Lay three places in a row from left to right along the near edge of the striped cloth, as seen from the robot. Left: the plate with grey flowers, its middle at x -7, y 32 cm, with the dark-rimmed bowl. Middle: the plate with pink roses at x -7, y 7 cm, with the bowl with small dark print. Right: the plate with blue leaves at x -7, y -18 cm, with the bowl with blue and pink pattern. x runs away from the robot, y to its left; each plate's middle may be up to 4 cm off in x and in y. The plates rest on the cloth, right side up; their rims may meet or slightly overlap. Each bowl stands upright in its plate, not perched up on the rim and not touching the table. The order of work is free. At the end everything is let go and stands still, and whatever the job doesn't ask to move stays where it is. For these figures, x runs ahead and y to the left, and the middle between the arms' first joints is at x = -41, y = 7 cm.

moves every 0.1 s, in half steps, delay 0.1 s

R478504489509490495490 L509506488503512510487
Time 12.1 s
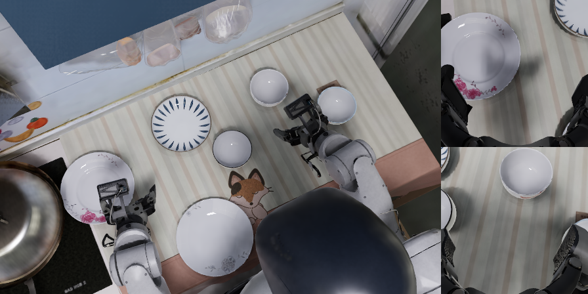C572 R544799370455558568583499556121e608794264 L436798317478560577596499528121e479790200

R456508478515482490490 L519510476504522520487
R422520456524466482475 L531524452507538535466
R398522446533456477481 L537528439510550544473
R385530435536450474468 L541542425507554551460
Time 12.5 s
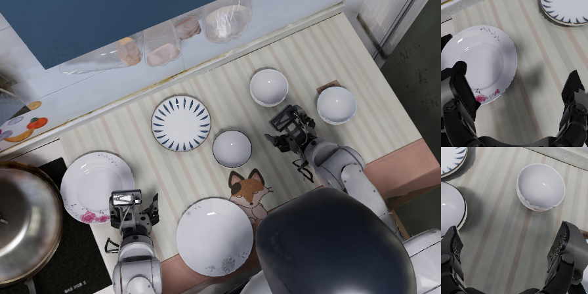C572 R533800365448552568572482568101e611794264 L441799313485550585598517507093e477785187

R380528433538450473478 L545540423508554553470
R378526434539450472467 L549540423507556551460
R376520435540448474478 L547542422507558551469
R377520437540448474467 L545542423508558553480
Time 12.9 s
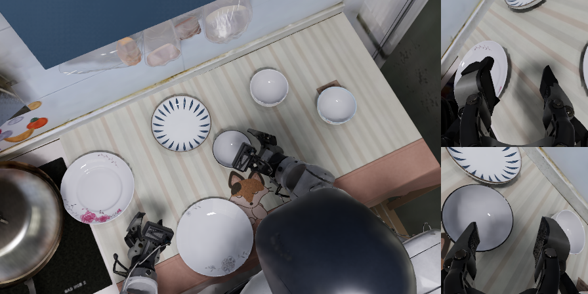C572 R509804352435545561539451578063e613793270 L451804300504539592580553474043e469771165

R380518438540448474477 L544542422508558553494
R380518438540448474486 L544538422508558553500
R379516441543450474500 L542534423508558553500
R378514439543450474500 L542530423508558553500
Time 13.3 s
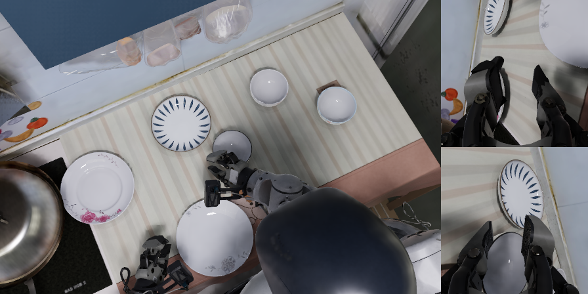C572 R485808340423542547500425567036e607792282 L460810285527537589538581455031e457755157

R376512435540450474500 L541528421510558552500
R377510437541450475500 L542530423509554550500
R375508438541450475500 L544532422509548545500
R382516441534458479500 L540534449504532528500
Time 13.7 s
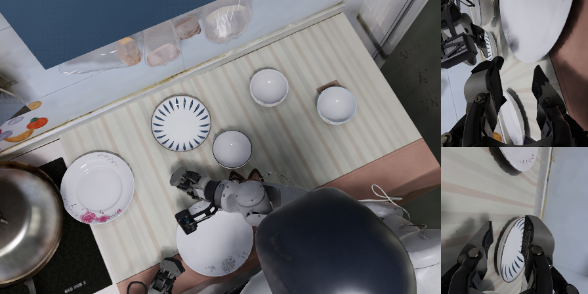C572 R461812327417546531466413537035e592788295 L469815270546544577487589457031e449744155

R385518447528466485500 L535540476500518513500
R410526465518480490500 L518524495501508506500
R435526481509490495500 L504508500
R469518494504496498500 Le485490506
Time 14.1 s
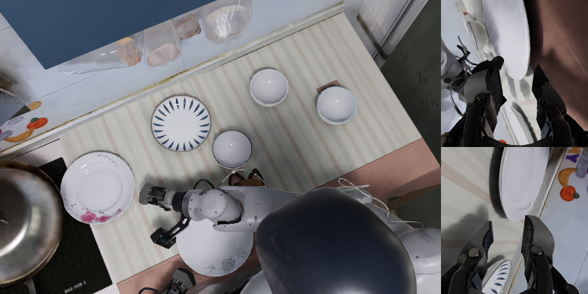C572 R442817318416550522452413514035e574782300 L475820265550548572473588461031e447742156

R489506497 Le485490506
L503502496
L503502496
hold
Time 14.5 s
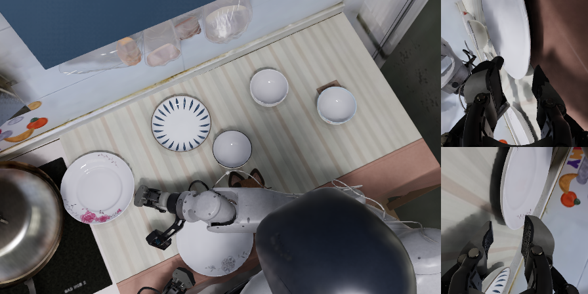C572 R439818317416550522452413513035e571781299 L474820265550548572472588461031e446742156

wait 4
R494512501 L503510505
R488524502 L506520511
R480532504 L510524519
R473532505 L514524526
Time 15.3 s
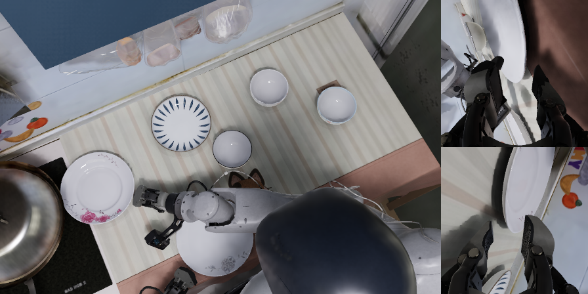C572 R437821318416550522452413513035e569780299 L475823266550548572472588461031e445744158

R469526506 L517520532e487528526
R467522506 L519516535e483526527
R468516508 L519512531
R470514507 L517510527
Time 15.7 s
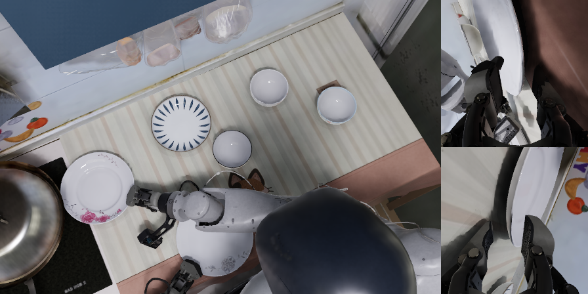C572 R431826319416550522452413513035e561778297 L479827272550548572473588460031e444749162

R480508504502500499466 L511506521502498499469
R488504502502500499466 L506502515502498499469e485502515
R494502501500500500478 L502500508500500500481e482494512
R497500499500500500494 L502498504501502502495
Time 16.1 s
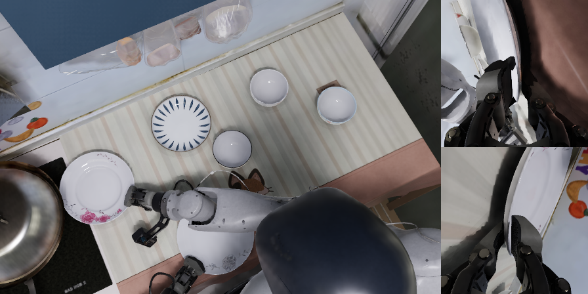C572 R428828320416550522451414512008e556775295 L481829275549548573473588460005e444752164

R499490498500500500494 L501492502504500498495
R499484498499500498494 L501484502505500497495
R504464500 L492466502507500496495
R507446501 L487448505507502496495e468460504
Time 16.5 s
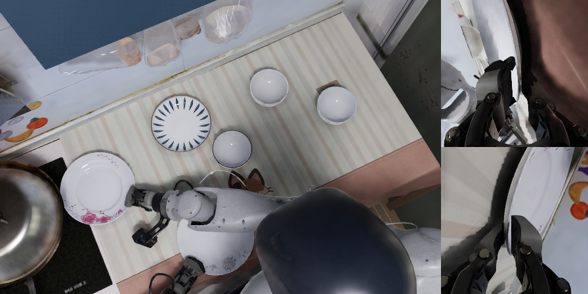C572 R429828319418552522449415512008e557775296 L481828274550547573474589461005e442750164

R510438501 L485442506e461450508
R513442500 L484446504
R509464500 L493464504
R501482502 L500482504
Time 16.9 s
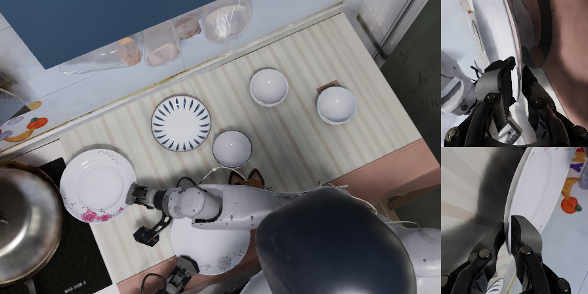C572 R431819319417552522449415512007e561776299 L477819274551545573475589463005e437743165

R498494501 L503490505
R498494501 L501490506
R498494501 L503490505
R498494501 L501490506
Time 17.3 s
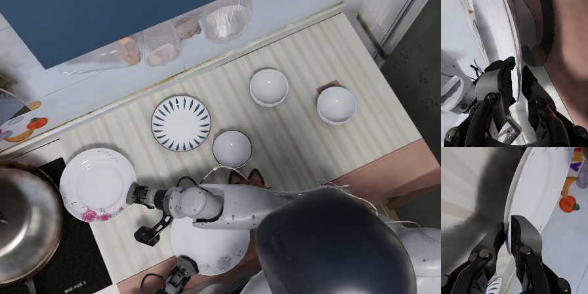C572 R431818319417552522450414512007e562777299 L477819274551545573475589463005e436742165

R497494499 L503492505
R499494498 L502496504
L501496502
hold
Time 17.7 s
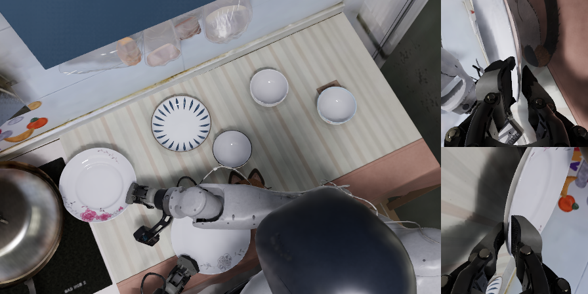C572 R431817319417551522450414512007e562777299 L478818275551544574475590464005e436742165

hold
hold
hold
R517482502499490498494
R536464503499480498494
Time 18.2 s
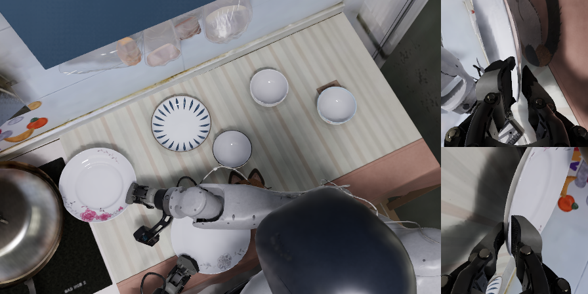C572 R432817319417552520450414512007e564776301 L478818275551544574475590464005e436741165

R569440515502468499494 L479506495500486500495
R596430518504458498494 L456512490498472501495
R621438525504452498494 L421522477496454500495
R633450528505452497494 L400524468496440500495
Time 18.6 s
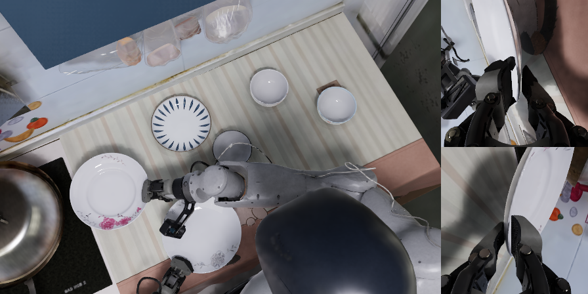C572 R446806318415552497448415500007e579773313 L471819274540544580480590461005e439740162

R642472532505452497494 L397518465494438501495
R642486532505452497494 L406508465493444499495
R645508533504452495494 L437514480496462500495
R642518532504452495494 L463532486498476501495
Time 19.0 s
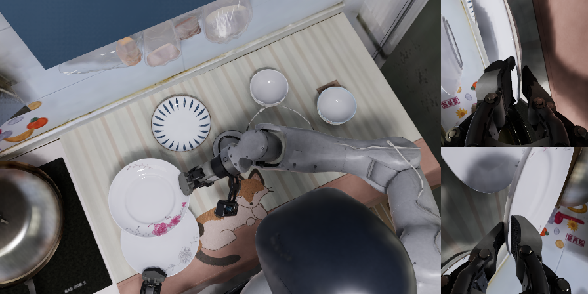C572 R473800320422553466451415479007e599761325 L452821268506547588497588453005e447738154

R640536531503454494494 L485540494498490501495
R634548529502454495494 L495536498
R625568525502456495494 L498520501500500500521
R615582524502458495494 L500512500500500500521
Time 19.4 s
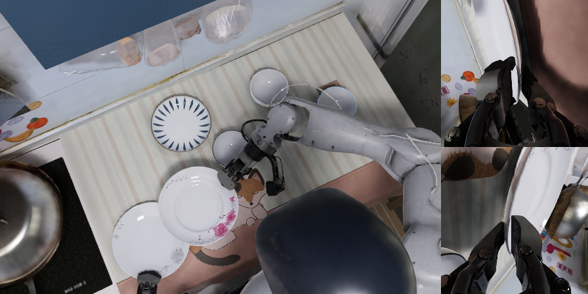C572 R500807323440554441462416461007e608755327 L448827267500548588500588452007e450742154

R583586519499472494494 L499508498500500500517
R551586511499486494494 L500510496
R523566501 L500508496
R510548497 L502508495
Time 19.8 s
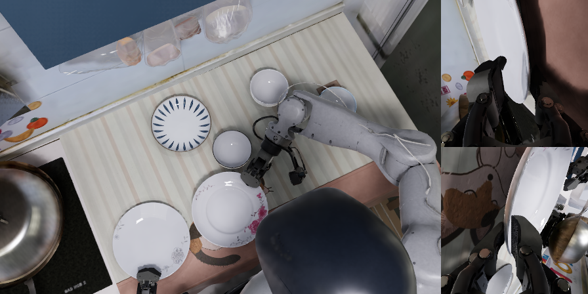C572 R515823326453557432468418453007e605757327 L448828268500547588500588453026e451743154

R501524497497502499522e487494505 L502508495
R499514498497502499522e490488507 L500508496
R505508504501500497517 L500506496
R505506504 L501504497
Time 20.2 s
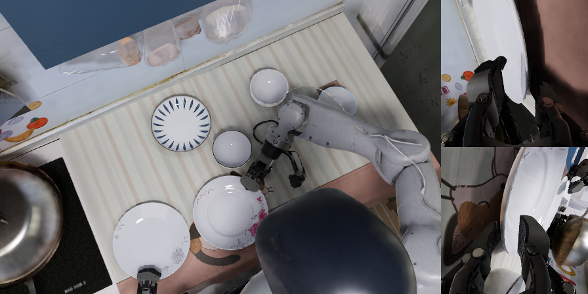C572 R515827325453555431468417455026e603757327 L448828267500547588500588453026e451743154

R514496517 L501496472
R525488534 L500486450
R532480546 L503476460
R530474547 L507468483
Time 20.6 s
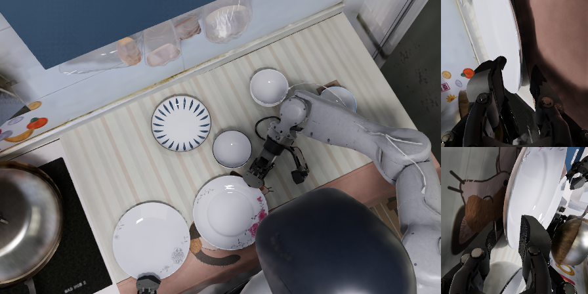C572 R518825328454556431469417454028e603756328 L448827262499547588501588453026e451739152

R521458534 L511454542496502500500
R514442522e522456515 L515450587491502500500
R511442517e520452516 L520438630494506501500
R517454518 L524444641494506501500
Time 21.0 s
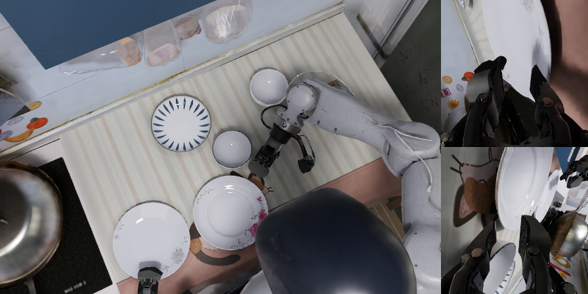C572 R521816333453555431469417455028e606751330 L451820271500553585501585447026e448738154

R514476513 L526452649495508503506
R508494507 L528460653494508501506e463610609
R505502502 L526468657494506501506
R504504503e497484506 L525476659494504501500
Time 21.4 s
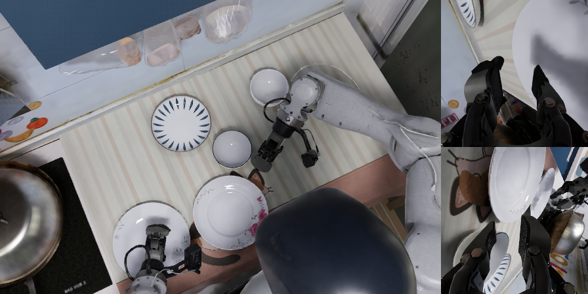C572 R522811335453556431468417454028e608746331 L456815298503561579498579439031e440756172

R504504503e495480507 L528484660496504500500
R507506505 L527490658496506500500
L524506649494504501500e503538665
L525516643494504501500e503514657
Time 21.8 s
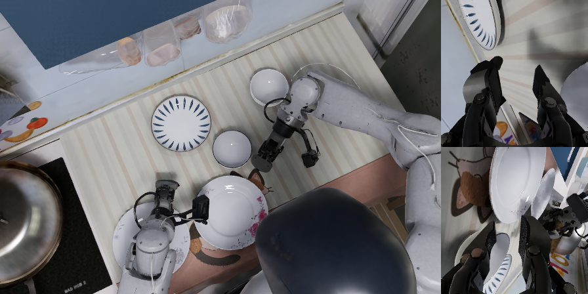C572 R522811335454556431468417454028e607745332 L461814327505566575496575434033e442775201

L519528606494504501500
L511530574
Re494484506 L500522534
Re494484506 L501508511
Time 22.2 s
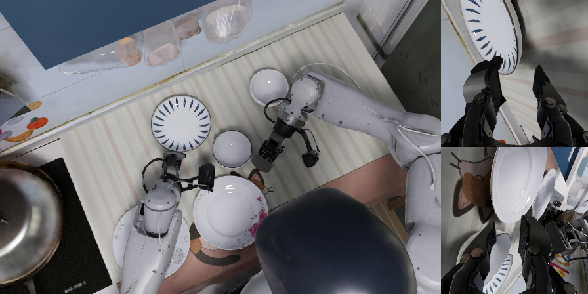C572 R523811335453556431467417455028e607744332 L464820346506569572495573432033e444777222

hold
Le492494502
Le492494502
L495500498
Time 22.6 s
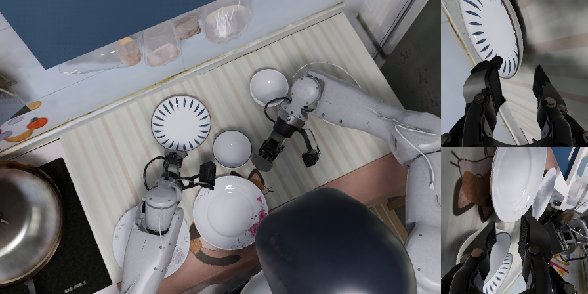C572 R523811336454556432467417454028e607743332 L465820347506569573495573432033e444776223

L496500500
hold
hold
hold
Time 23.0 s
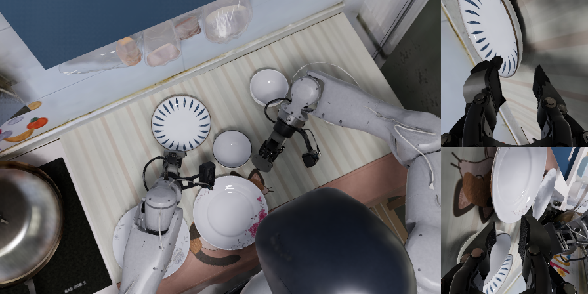C572 R523811335454556432467417454028e607742332 L464820347506569572494573432033e443776223

hold
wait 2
L503510510
L504520520
R524500514500514491500 L508526532
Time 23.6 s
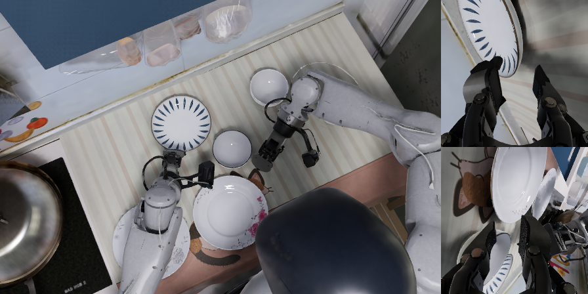C572 R523811335454556432467417454028e608742332 L463821348505569573495573432033e444776225

R546498530498528483500 L509528538
R588498553498548471509 L507526537e504490541
R613498566498562462509 L506524533e502490538
R634496575496568459511 L503516521498500501467
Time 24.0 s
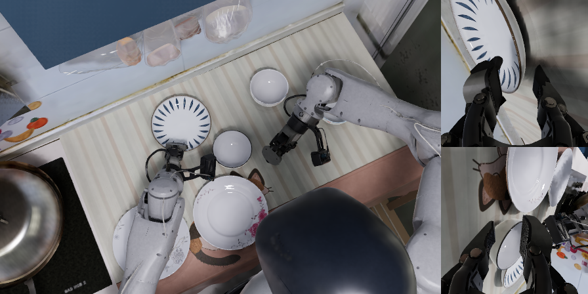C572 R533811343447563443445424467033e619738330 L464827355506569573495573432033e445775231

R634494575496570459507 L508510514500500500467
R632490576498570458505 L507504508500502500479
R631486574498570458500 L505498504500502500494
R630482573498570458500 L504488503500500500494
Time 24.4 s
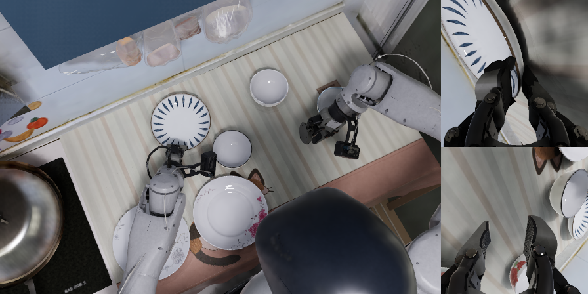C572 R559811358447579469416446505042e638731321 L464829357505569572494572431007e446775234

R629480571499570460500 L505484502500500500494
R620480567500560466500 L510464501
R612482564498552471500 L514446501500500500494e485488506
R577502549499532482500 L517438502e484486504
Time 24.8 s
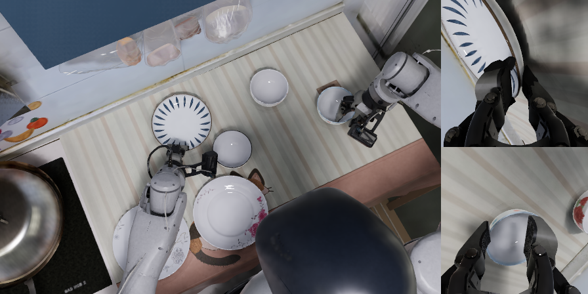C572 R585808372462592488416471546042e647727314 L465827356505571570494571429007e445774234

R544522535502516492500 L520440503
R517520514 L517462502
R507512501 L507478505
L502492504
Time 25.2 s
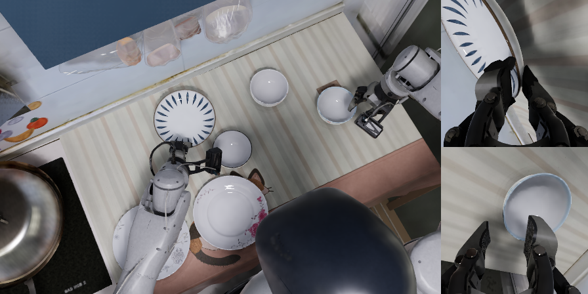C572 R593810378466594493420475555042e647727314 L468819356505571570494571429007e444773234

L502492504
L502492504
L504494503
L504496503
L501498502
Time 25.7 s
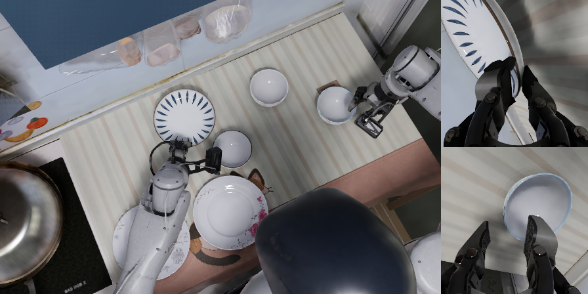C572 R593811378466594493420475555042e647728314 L468818356505570571494571430007e443772235

L501498502
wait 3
R499514503 L520478496500512500494
R499526503 L539458492500526500494
R499544503 L576436486501544502494
R497552504 L598430479500554504494
R497554504 L624440473500562504494e455424547
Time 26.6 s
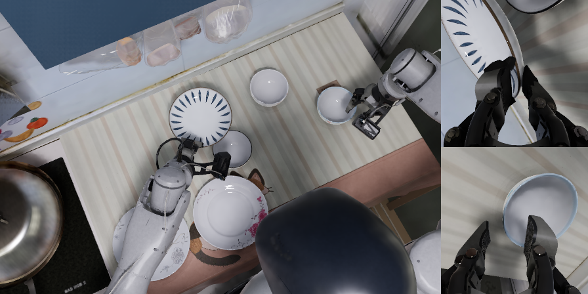C572 R592816379465594493420475555042e645729315 L480809354521570568479571433007e439767237

R495548503 L631456472499562507494e466420559
R496534502497500499460 L632484467498564508494
R497520499497498499460 L636498469498564505494
R500508500499500498471 L634526470498562505494
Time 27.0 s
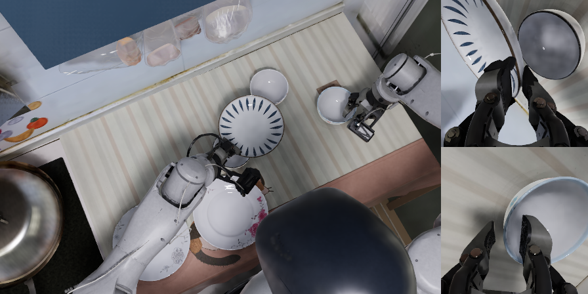C572 R591824379466594492420475555020e642731318 L508802347548571552450570449007e436755248

R502504499501500497490 L631542472498562505494
R504498498499500498491 L621568471498562505494
R503492496499500498491 L611584474498560505494
R501472493 L576598481497540506494
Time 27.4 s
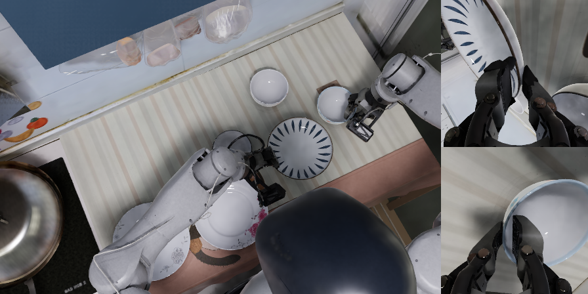C572 R591824379466594492420476555011e641731318 L536810341565572526432570478007e446751262

R496454493 L552598488497524506494
R491446491 L519578494497510504494
R490446490e517474486 L506558494
R493466495e510480493 L496532500498498501524
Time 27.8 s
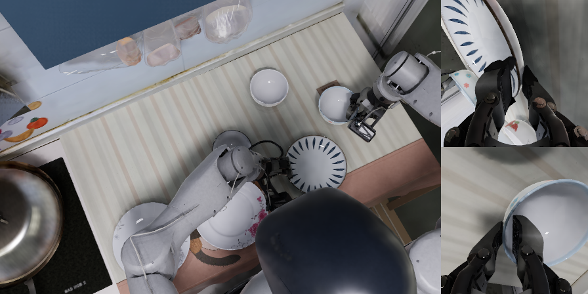C572 R591817376467594491420477555011e644729316 L546826339566573514427568490007e459753269

R498484501 L497520499498498501524
R501494502 L497510499498498501519
R501496502 L495510498
R499496503 L493510499
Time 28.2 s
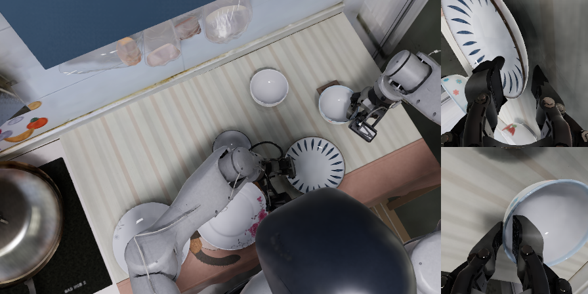C572 R590814376467594491420477555011e645727315 L546828339567573515427568490029e460754269

R499496503 L494510497
L494510497
L495508498
L496506500
L497504499
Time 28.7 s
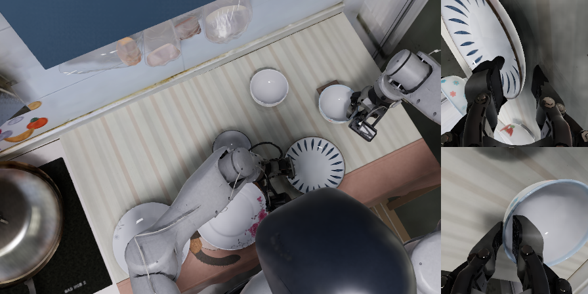C572 R590814376467594492420476555011e645727315 L545829339566574515427568489029e460754269

hold
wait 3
R491484480500486500491 L478482496
R483466461500474500491 L457466492
R462458423500456500491 L428430502499494510505
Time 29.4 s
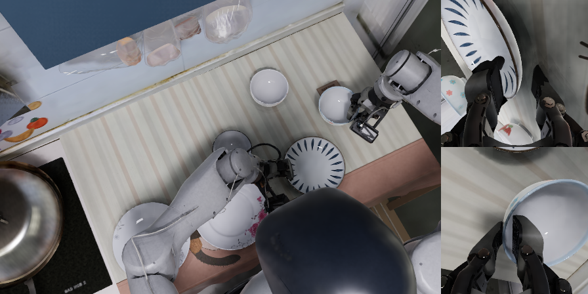C572 R589812373468594489416477550011e646726315 L543828338566574514427567488029e457753268

R450462395501442502491 L418404508494490519505
R442492377499434503491 L406394524494486526511
R445522377501434502491 L392406531492482532508
R460554406499448498491 L373438535490480533505
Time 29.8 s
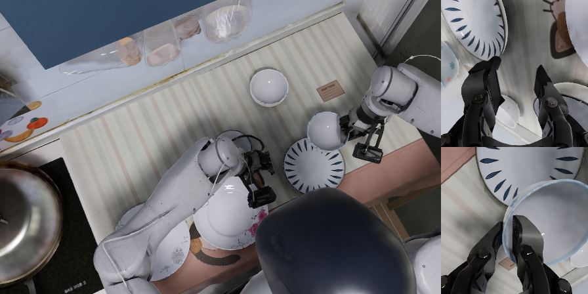C572 R580808354474594479404476513011e648725312 L525812339552584513419554477038e446742267

R474572435497460499491 L362464536491480534500
R490566469499480498491 L361492530490480533500
R498550483497494499491 L376500527492484527500
R500528496499498498525 L421520518496490518500
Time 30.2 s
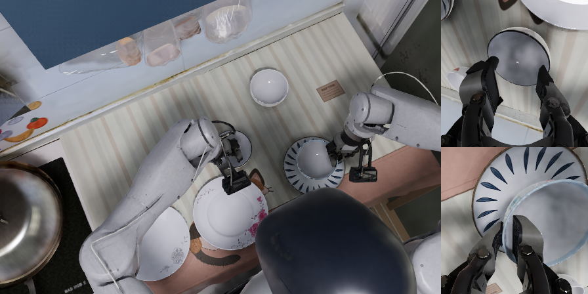C572 R575819343480594473403476491011e645726315 L499807344531594512413533463041e443731268

R502516495499498498525 L460536515499494510500
R501508497500500500520 L491528505e511500508
R501506497500500500505 L499512503e506494506
R503504496 L498496505
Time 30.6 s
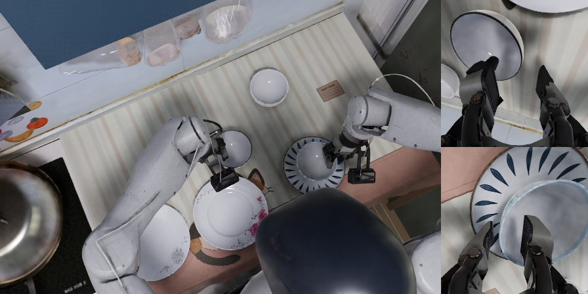C572 R575822343480594473403477490034e644727316 L491812345525596511413527458041e444730269

R501504497 L498496505
R501504497 L500496504
R501504497 L499498503
L499498503
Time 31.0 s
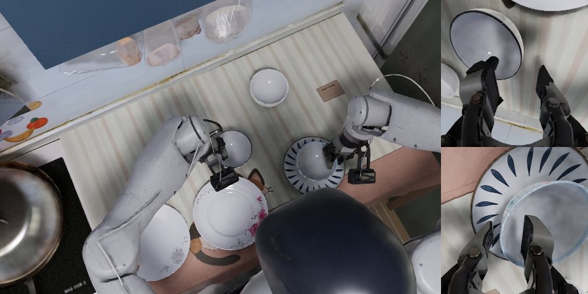C572 R575822343480594473403477490034e644727316 L491812346524596511413527459041e444729270

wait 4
R505474502 L504512503
R513448502 L507526505
R508430514501506502500 L511544503
R501424522501510502500 L511554503
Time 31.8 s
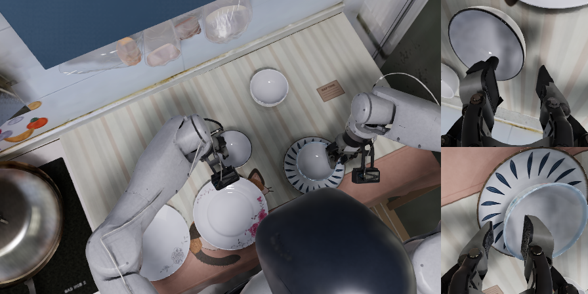C572 R577816342481594472403477491034e646726315 L492814347524596512413527459041e446731270

R466442555503530501500 L510554501
R436460583504550500500 L510548501
R417478602503562501507 L506534499500500500460
R410490606501568502507 L504522498500500500460
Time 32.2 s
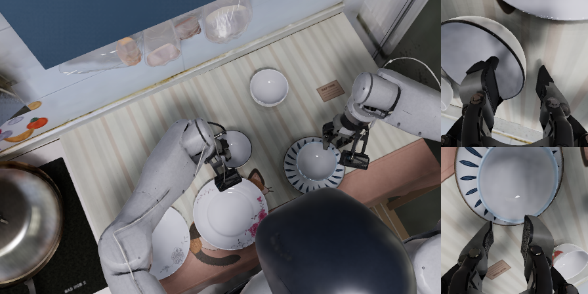C572 R569806354473594479404477518035e643724317 L494823348524596512413527459035e449735272

R409498609500572500506 L502512499498500501472
R410498615501574497500 L502506499498500501489
R411500626503576496500e398476555 L500500496498500501489
R407506626503576496500e387492552 L499492494498500501489
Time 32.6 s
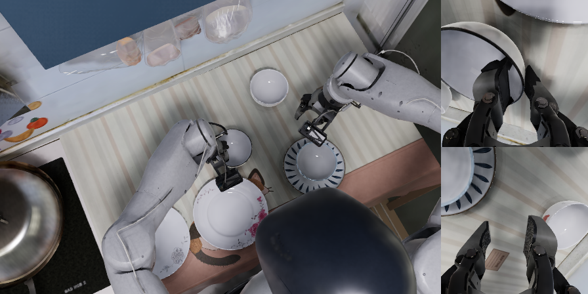C572 R553806373465593493422475558042e630721326 L494825349524596512413527459012e450736272

R427524596501554497500e399502541 L494474489
R450544559500530496500e418512529 L491456491
R483536523500508496500 L488448491e473458492
R497514504 L490448490e472456490
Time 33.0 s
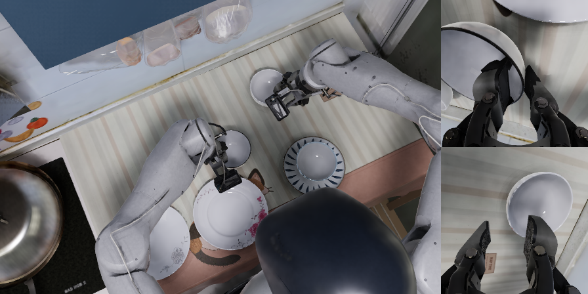C572 R541810388465594504443476579042e614721333 L493820346524597511413526458012e448733271

L489470492
Re496488500 L494488497
Re496488500
R499496503
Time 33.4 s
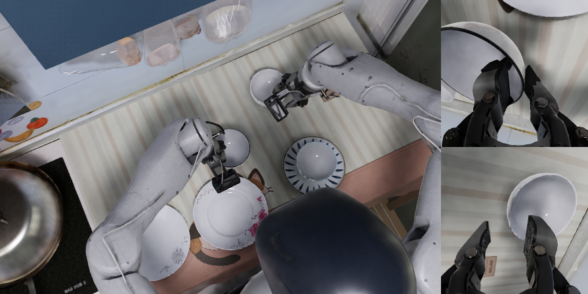C572 R541812388466594504443476579042e613721334 L492815345524597511413526459012e445728270

R496496502
hold
hold
hold
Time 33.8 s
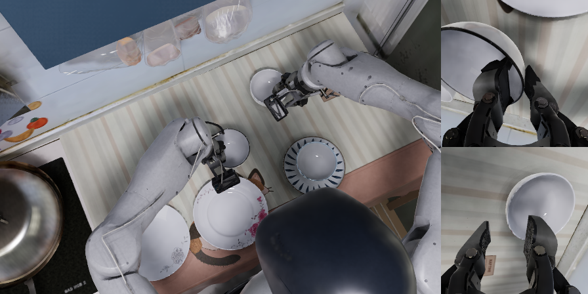C572 R541811389466594504443476579042e612720334 L492815345524597511413526459012e445728270

hold
hold
R499512503 L484490484
R498526505 L469480464
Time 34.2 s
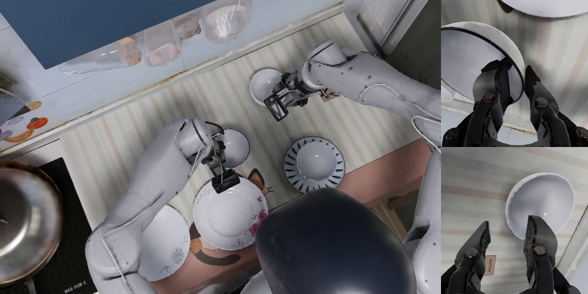C572 R540811389465594504443476579042e612721334 L492814344524597511413526459012e443728269

R499546507 L440470435
R498556505 L425466413
R498556505e465516507 L412472400
R497552504e464514506 L409482395501500502490
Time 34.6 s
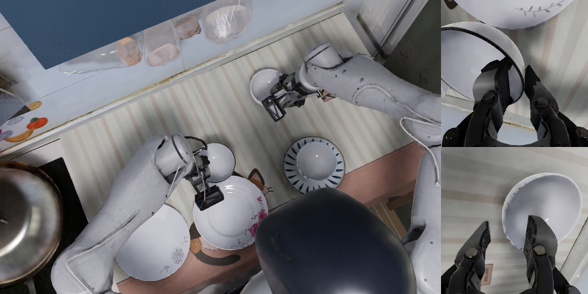C572 R539819391465593504444475579042e608724335 L480809331524596511413526459012e430723256

R499536503501500497460 L408492393e435464389
R500524500499500498460 L410498392e449468384
R502512499499500498471 L407508391
R504508498499500498491 L406514390
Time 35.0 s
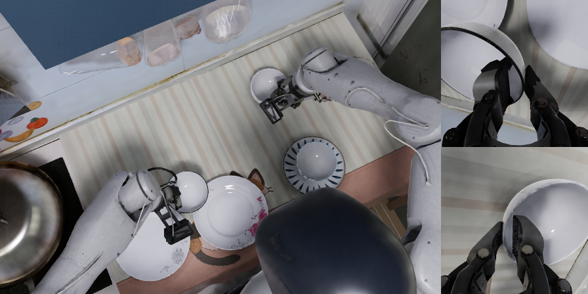C572 R539824392465594504444475579011e604726335 L461807310523597512413526459012e418718234

R503500496499500498491 L409526390499498503490
R503494496496500497491e489482501 L411534394
R501474490e496468500 L433550414
R499456489 L450562436
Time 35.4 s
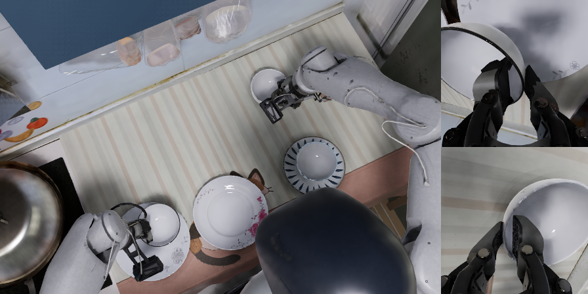C572 R539824391466594503444477580011e603724335 L443812290522597513412525459012e414717213

R493448488 L476558465
R494450485 L488548482
R497468490 L500528496499502498523
R496484497 L502516495499502498523
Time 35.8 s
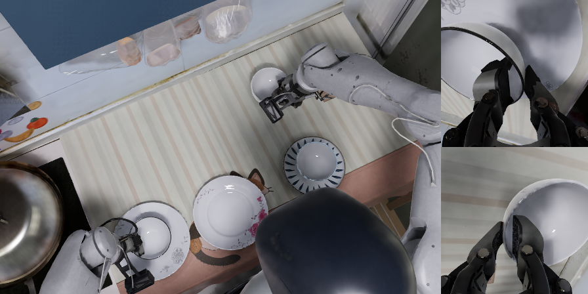C572 R538815388467594503443478579011e606718335 L439822284522597513413525459013e414719208

Re489486501 L501508497498500501519
Re489486501 L500506496
L503506496
L503506496
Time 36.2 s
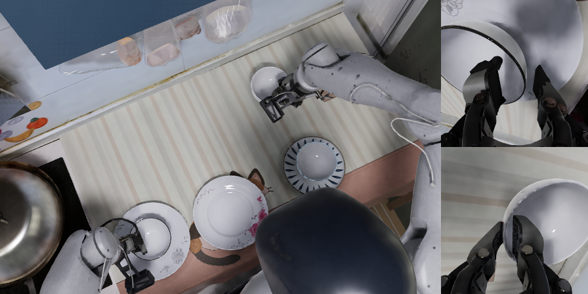C572 R538814388466594503444477579011e605716335 L438823284522597513413525459033e414720209

L502506495
L501504497
hold
hold
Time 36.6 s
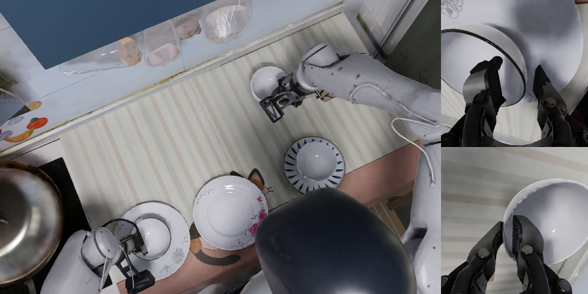C572 R539814388466594503443477579011e605716335 L439823283522597512412525459033e414720209

hold
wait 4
R492490477500488500491 L494480497
R486480453500476500491 L490458494
R475470416502460499491 L486426496502500499520
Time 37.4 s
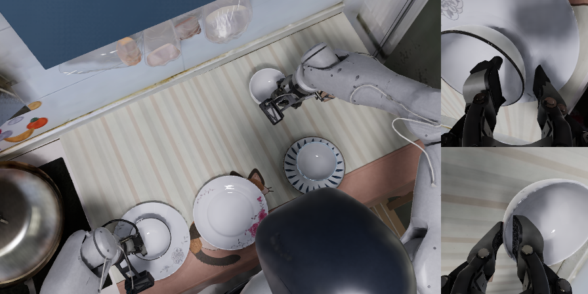C572 R537813385466594501439477576011e606714334 L438821282522597511412525459033e414719208

R471466393502450499491 L484406500504500500520
R462470371500442500491 L487394505504500500530
R462476368500440500491e488454491 L495392507503500501519
R461488364500440500491e474458494 L498410508503500501511
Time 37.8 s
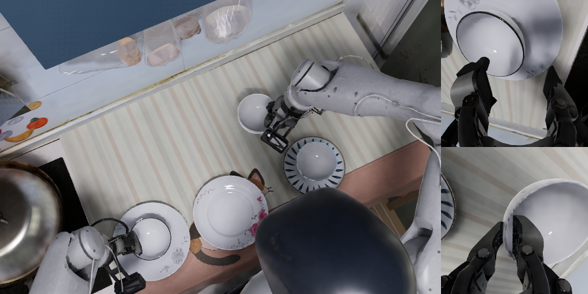C572 R530808363468594490416477549011e607708333 L436804281523597510413525458063e415716200

R462496366504440498491 L497430506
R462508363502438499491 L497464504
R461512362502438499491 L498484505
R461526364502440499491 L501496502
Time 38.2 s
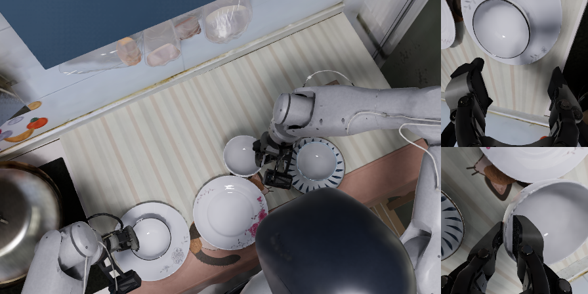C572 R523808337475595479403477510011e600702332 L435794281523597511413525458069e415714197

R460538363500440500491 L501496502
R470554391499458498491 L501496502
R479564420499474498491 L501496502
R492560461500488500491
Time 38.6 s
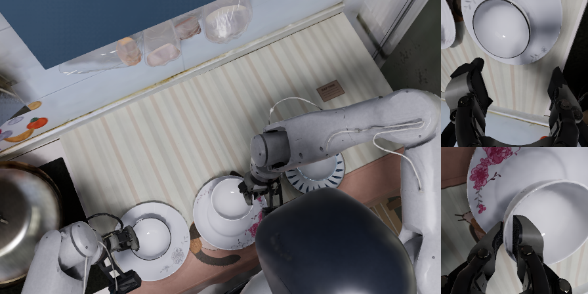C572 R516815314483595473406477477011e588704333 L435793282522597511412525459069e415714197

R498546483
R502528499502500499525
R502516499501500497525
R500508500499500498520
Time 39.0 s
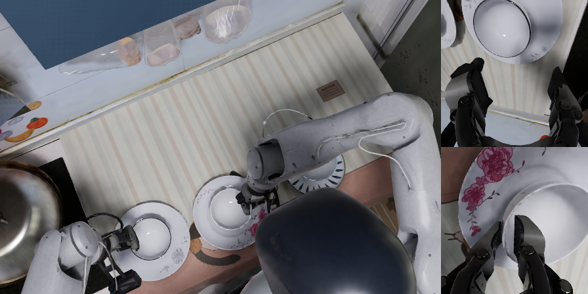C572 R515823310484595472407477473022e583709333 L435793282522597511412525459069e415714197

R501506502
R506484503
R511464503
R515430506501500502521
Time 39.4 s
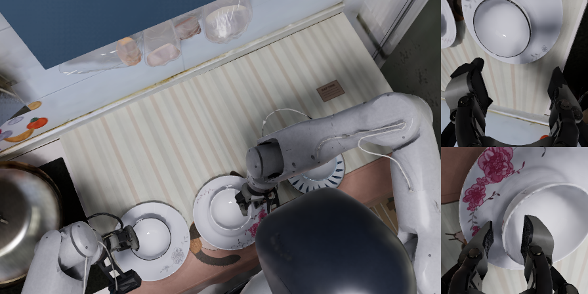C572 R515821310485595471406477473034e584708333 L435793282522597511412525459069e415714197

R515408508501500502521
R509396509503500501529
R501394506503500501518
R497414504501500502511
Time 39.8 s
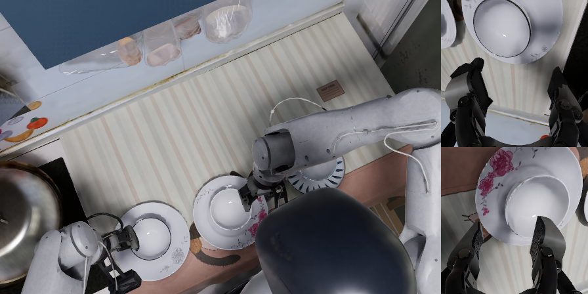C572 R518804311485595471406477473064e591697331 L435793282522597511412525459069e415714197

R499436507
R503470505
R501490502e497482490
Re494488494
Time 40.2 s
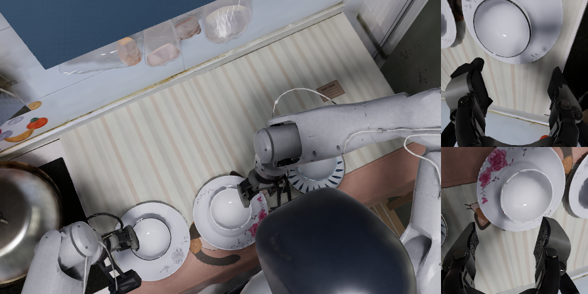C572 R518793311484595472407476473070e595691328 L435793282522597511412525459069e415714197

hold
hold
hold
hold
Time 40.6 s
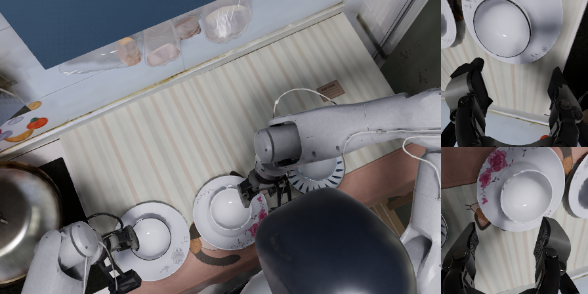C572 R518793311484595472407477473070e594689327 L435793282522597511412525459069e415714197

hold
hold
hold
hold
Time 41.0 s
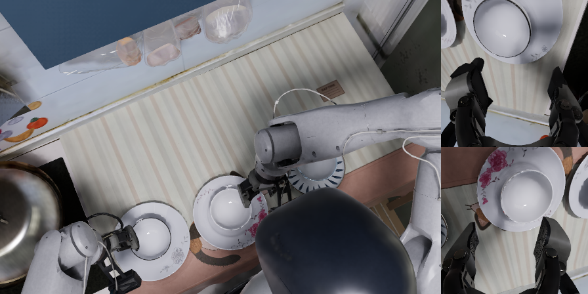C572 R518793311484595472407477473070e594689327 L435793282522597511412525459069e415714197

hold
hold
hold
hold
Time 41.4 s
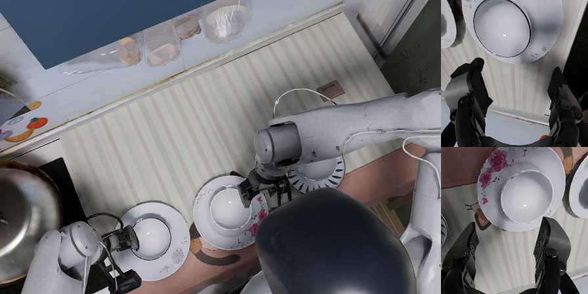C572 R518793311485595472407477473070e594689327 L435793282522597511412525459069e415714197

hold
hold
hold
hold
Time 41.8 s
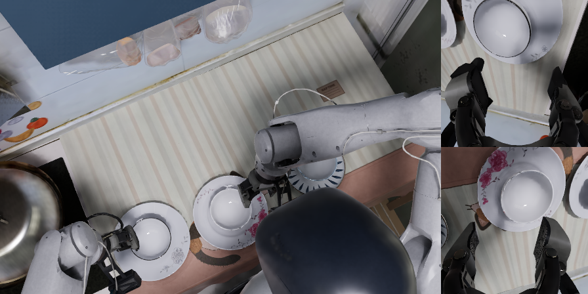C572 R518793311485595472407477473070e594689327 L435793282522597511412525459069e415714197

done
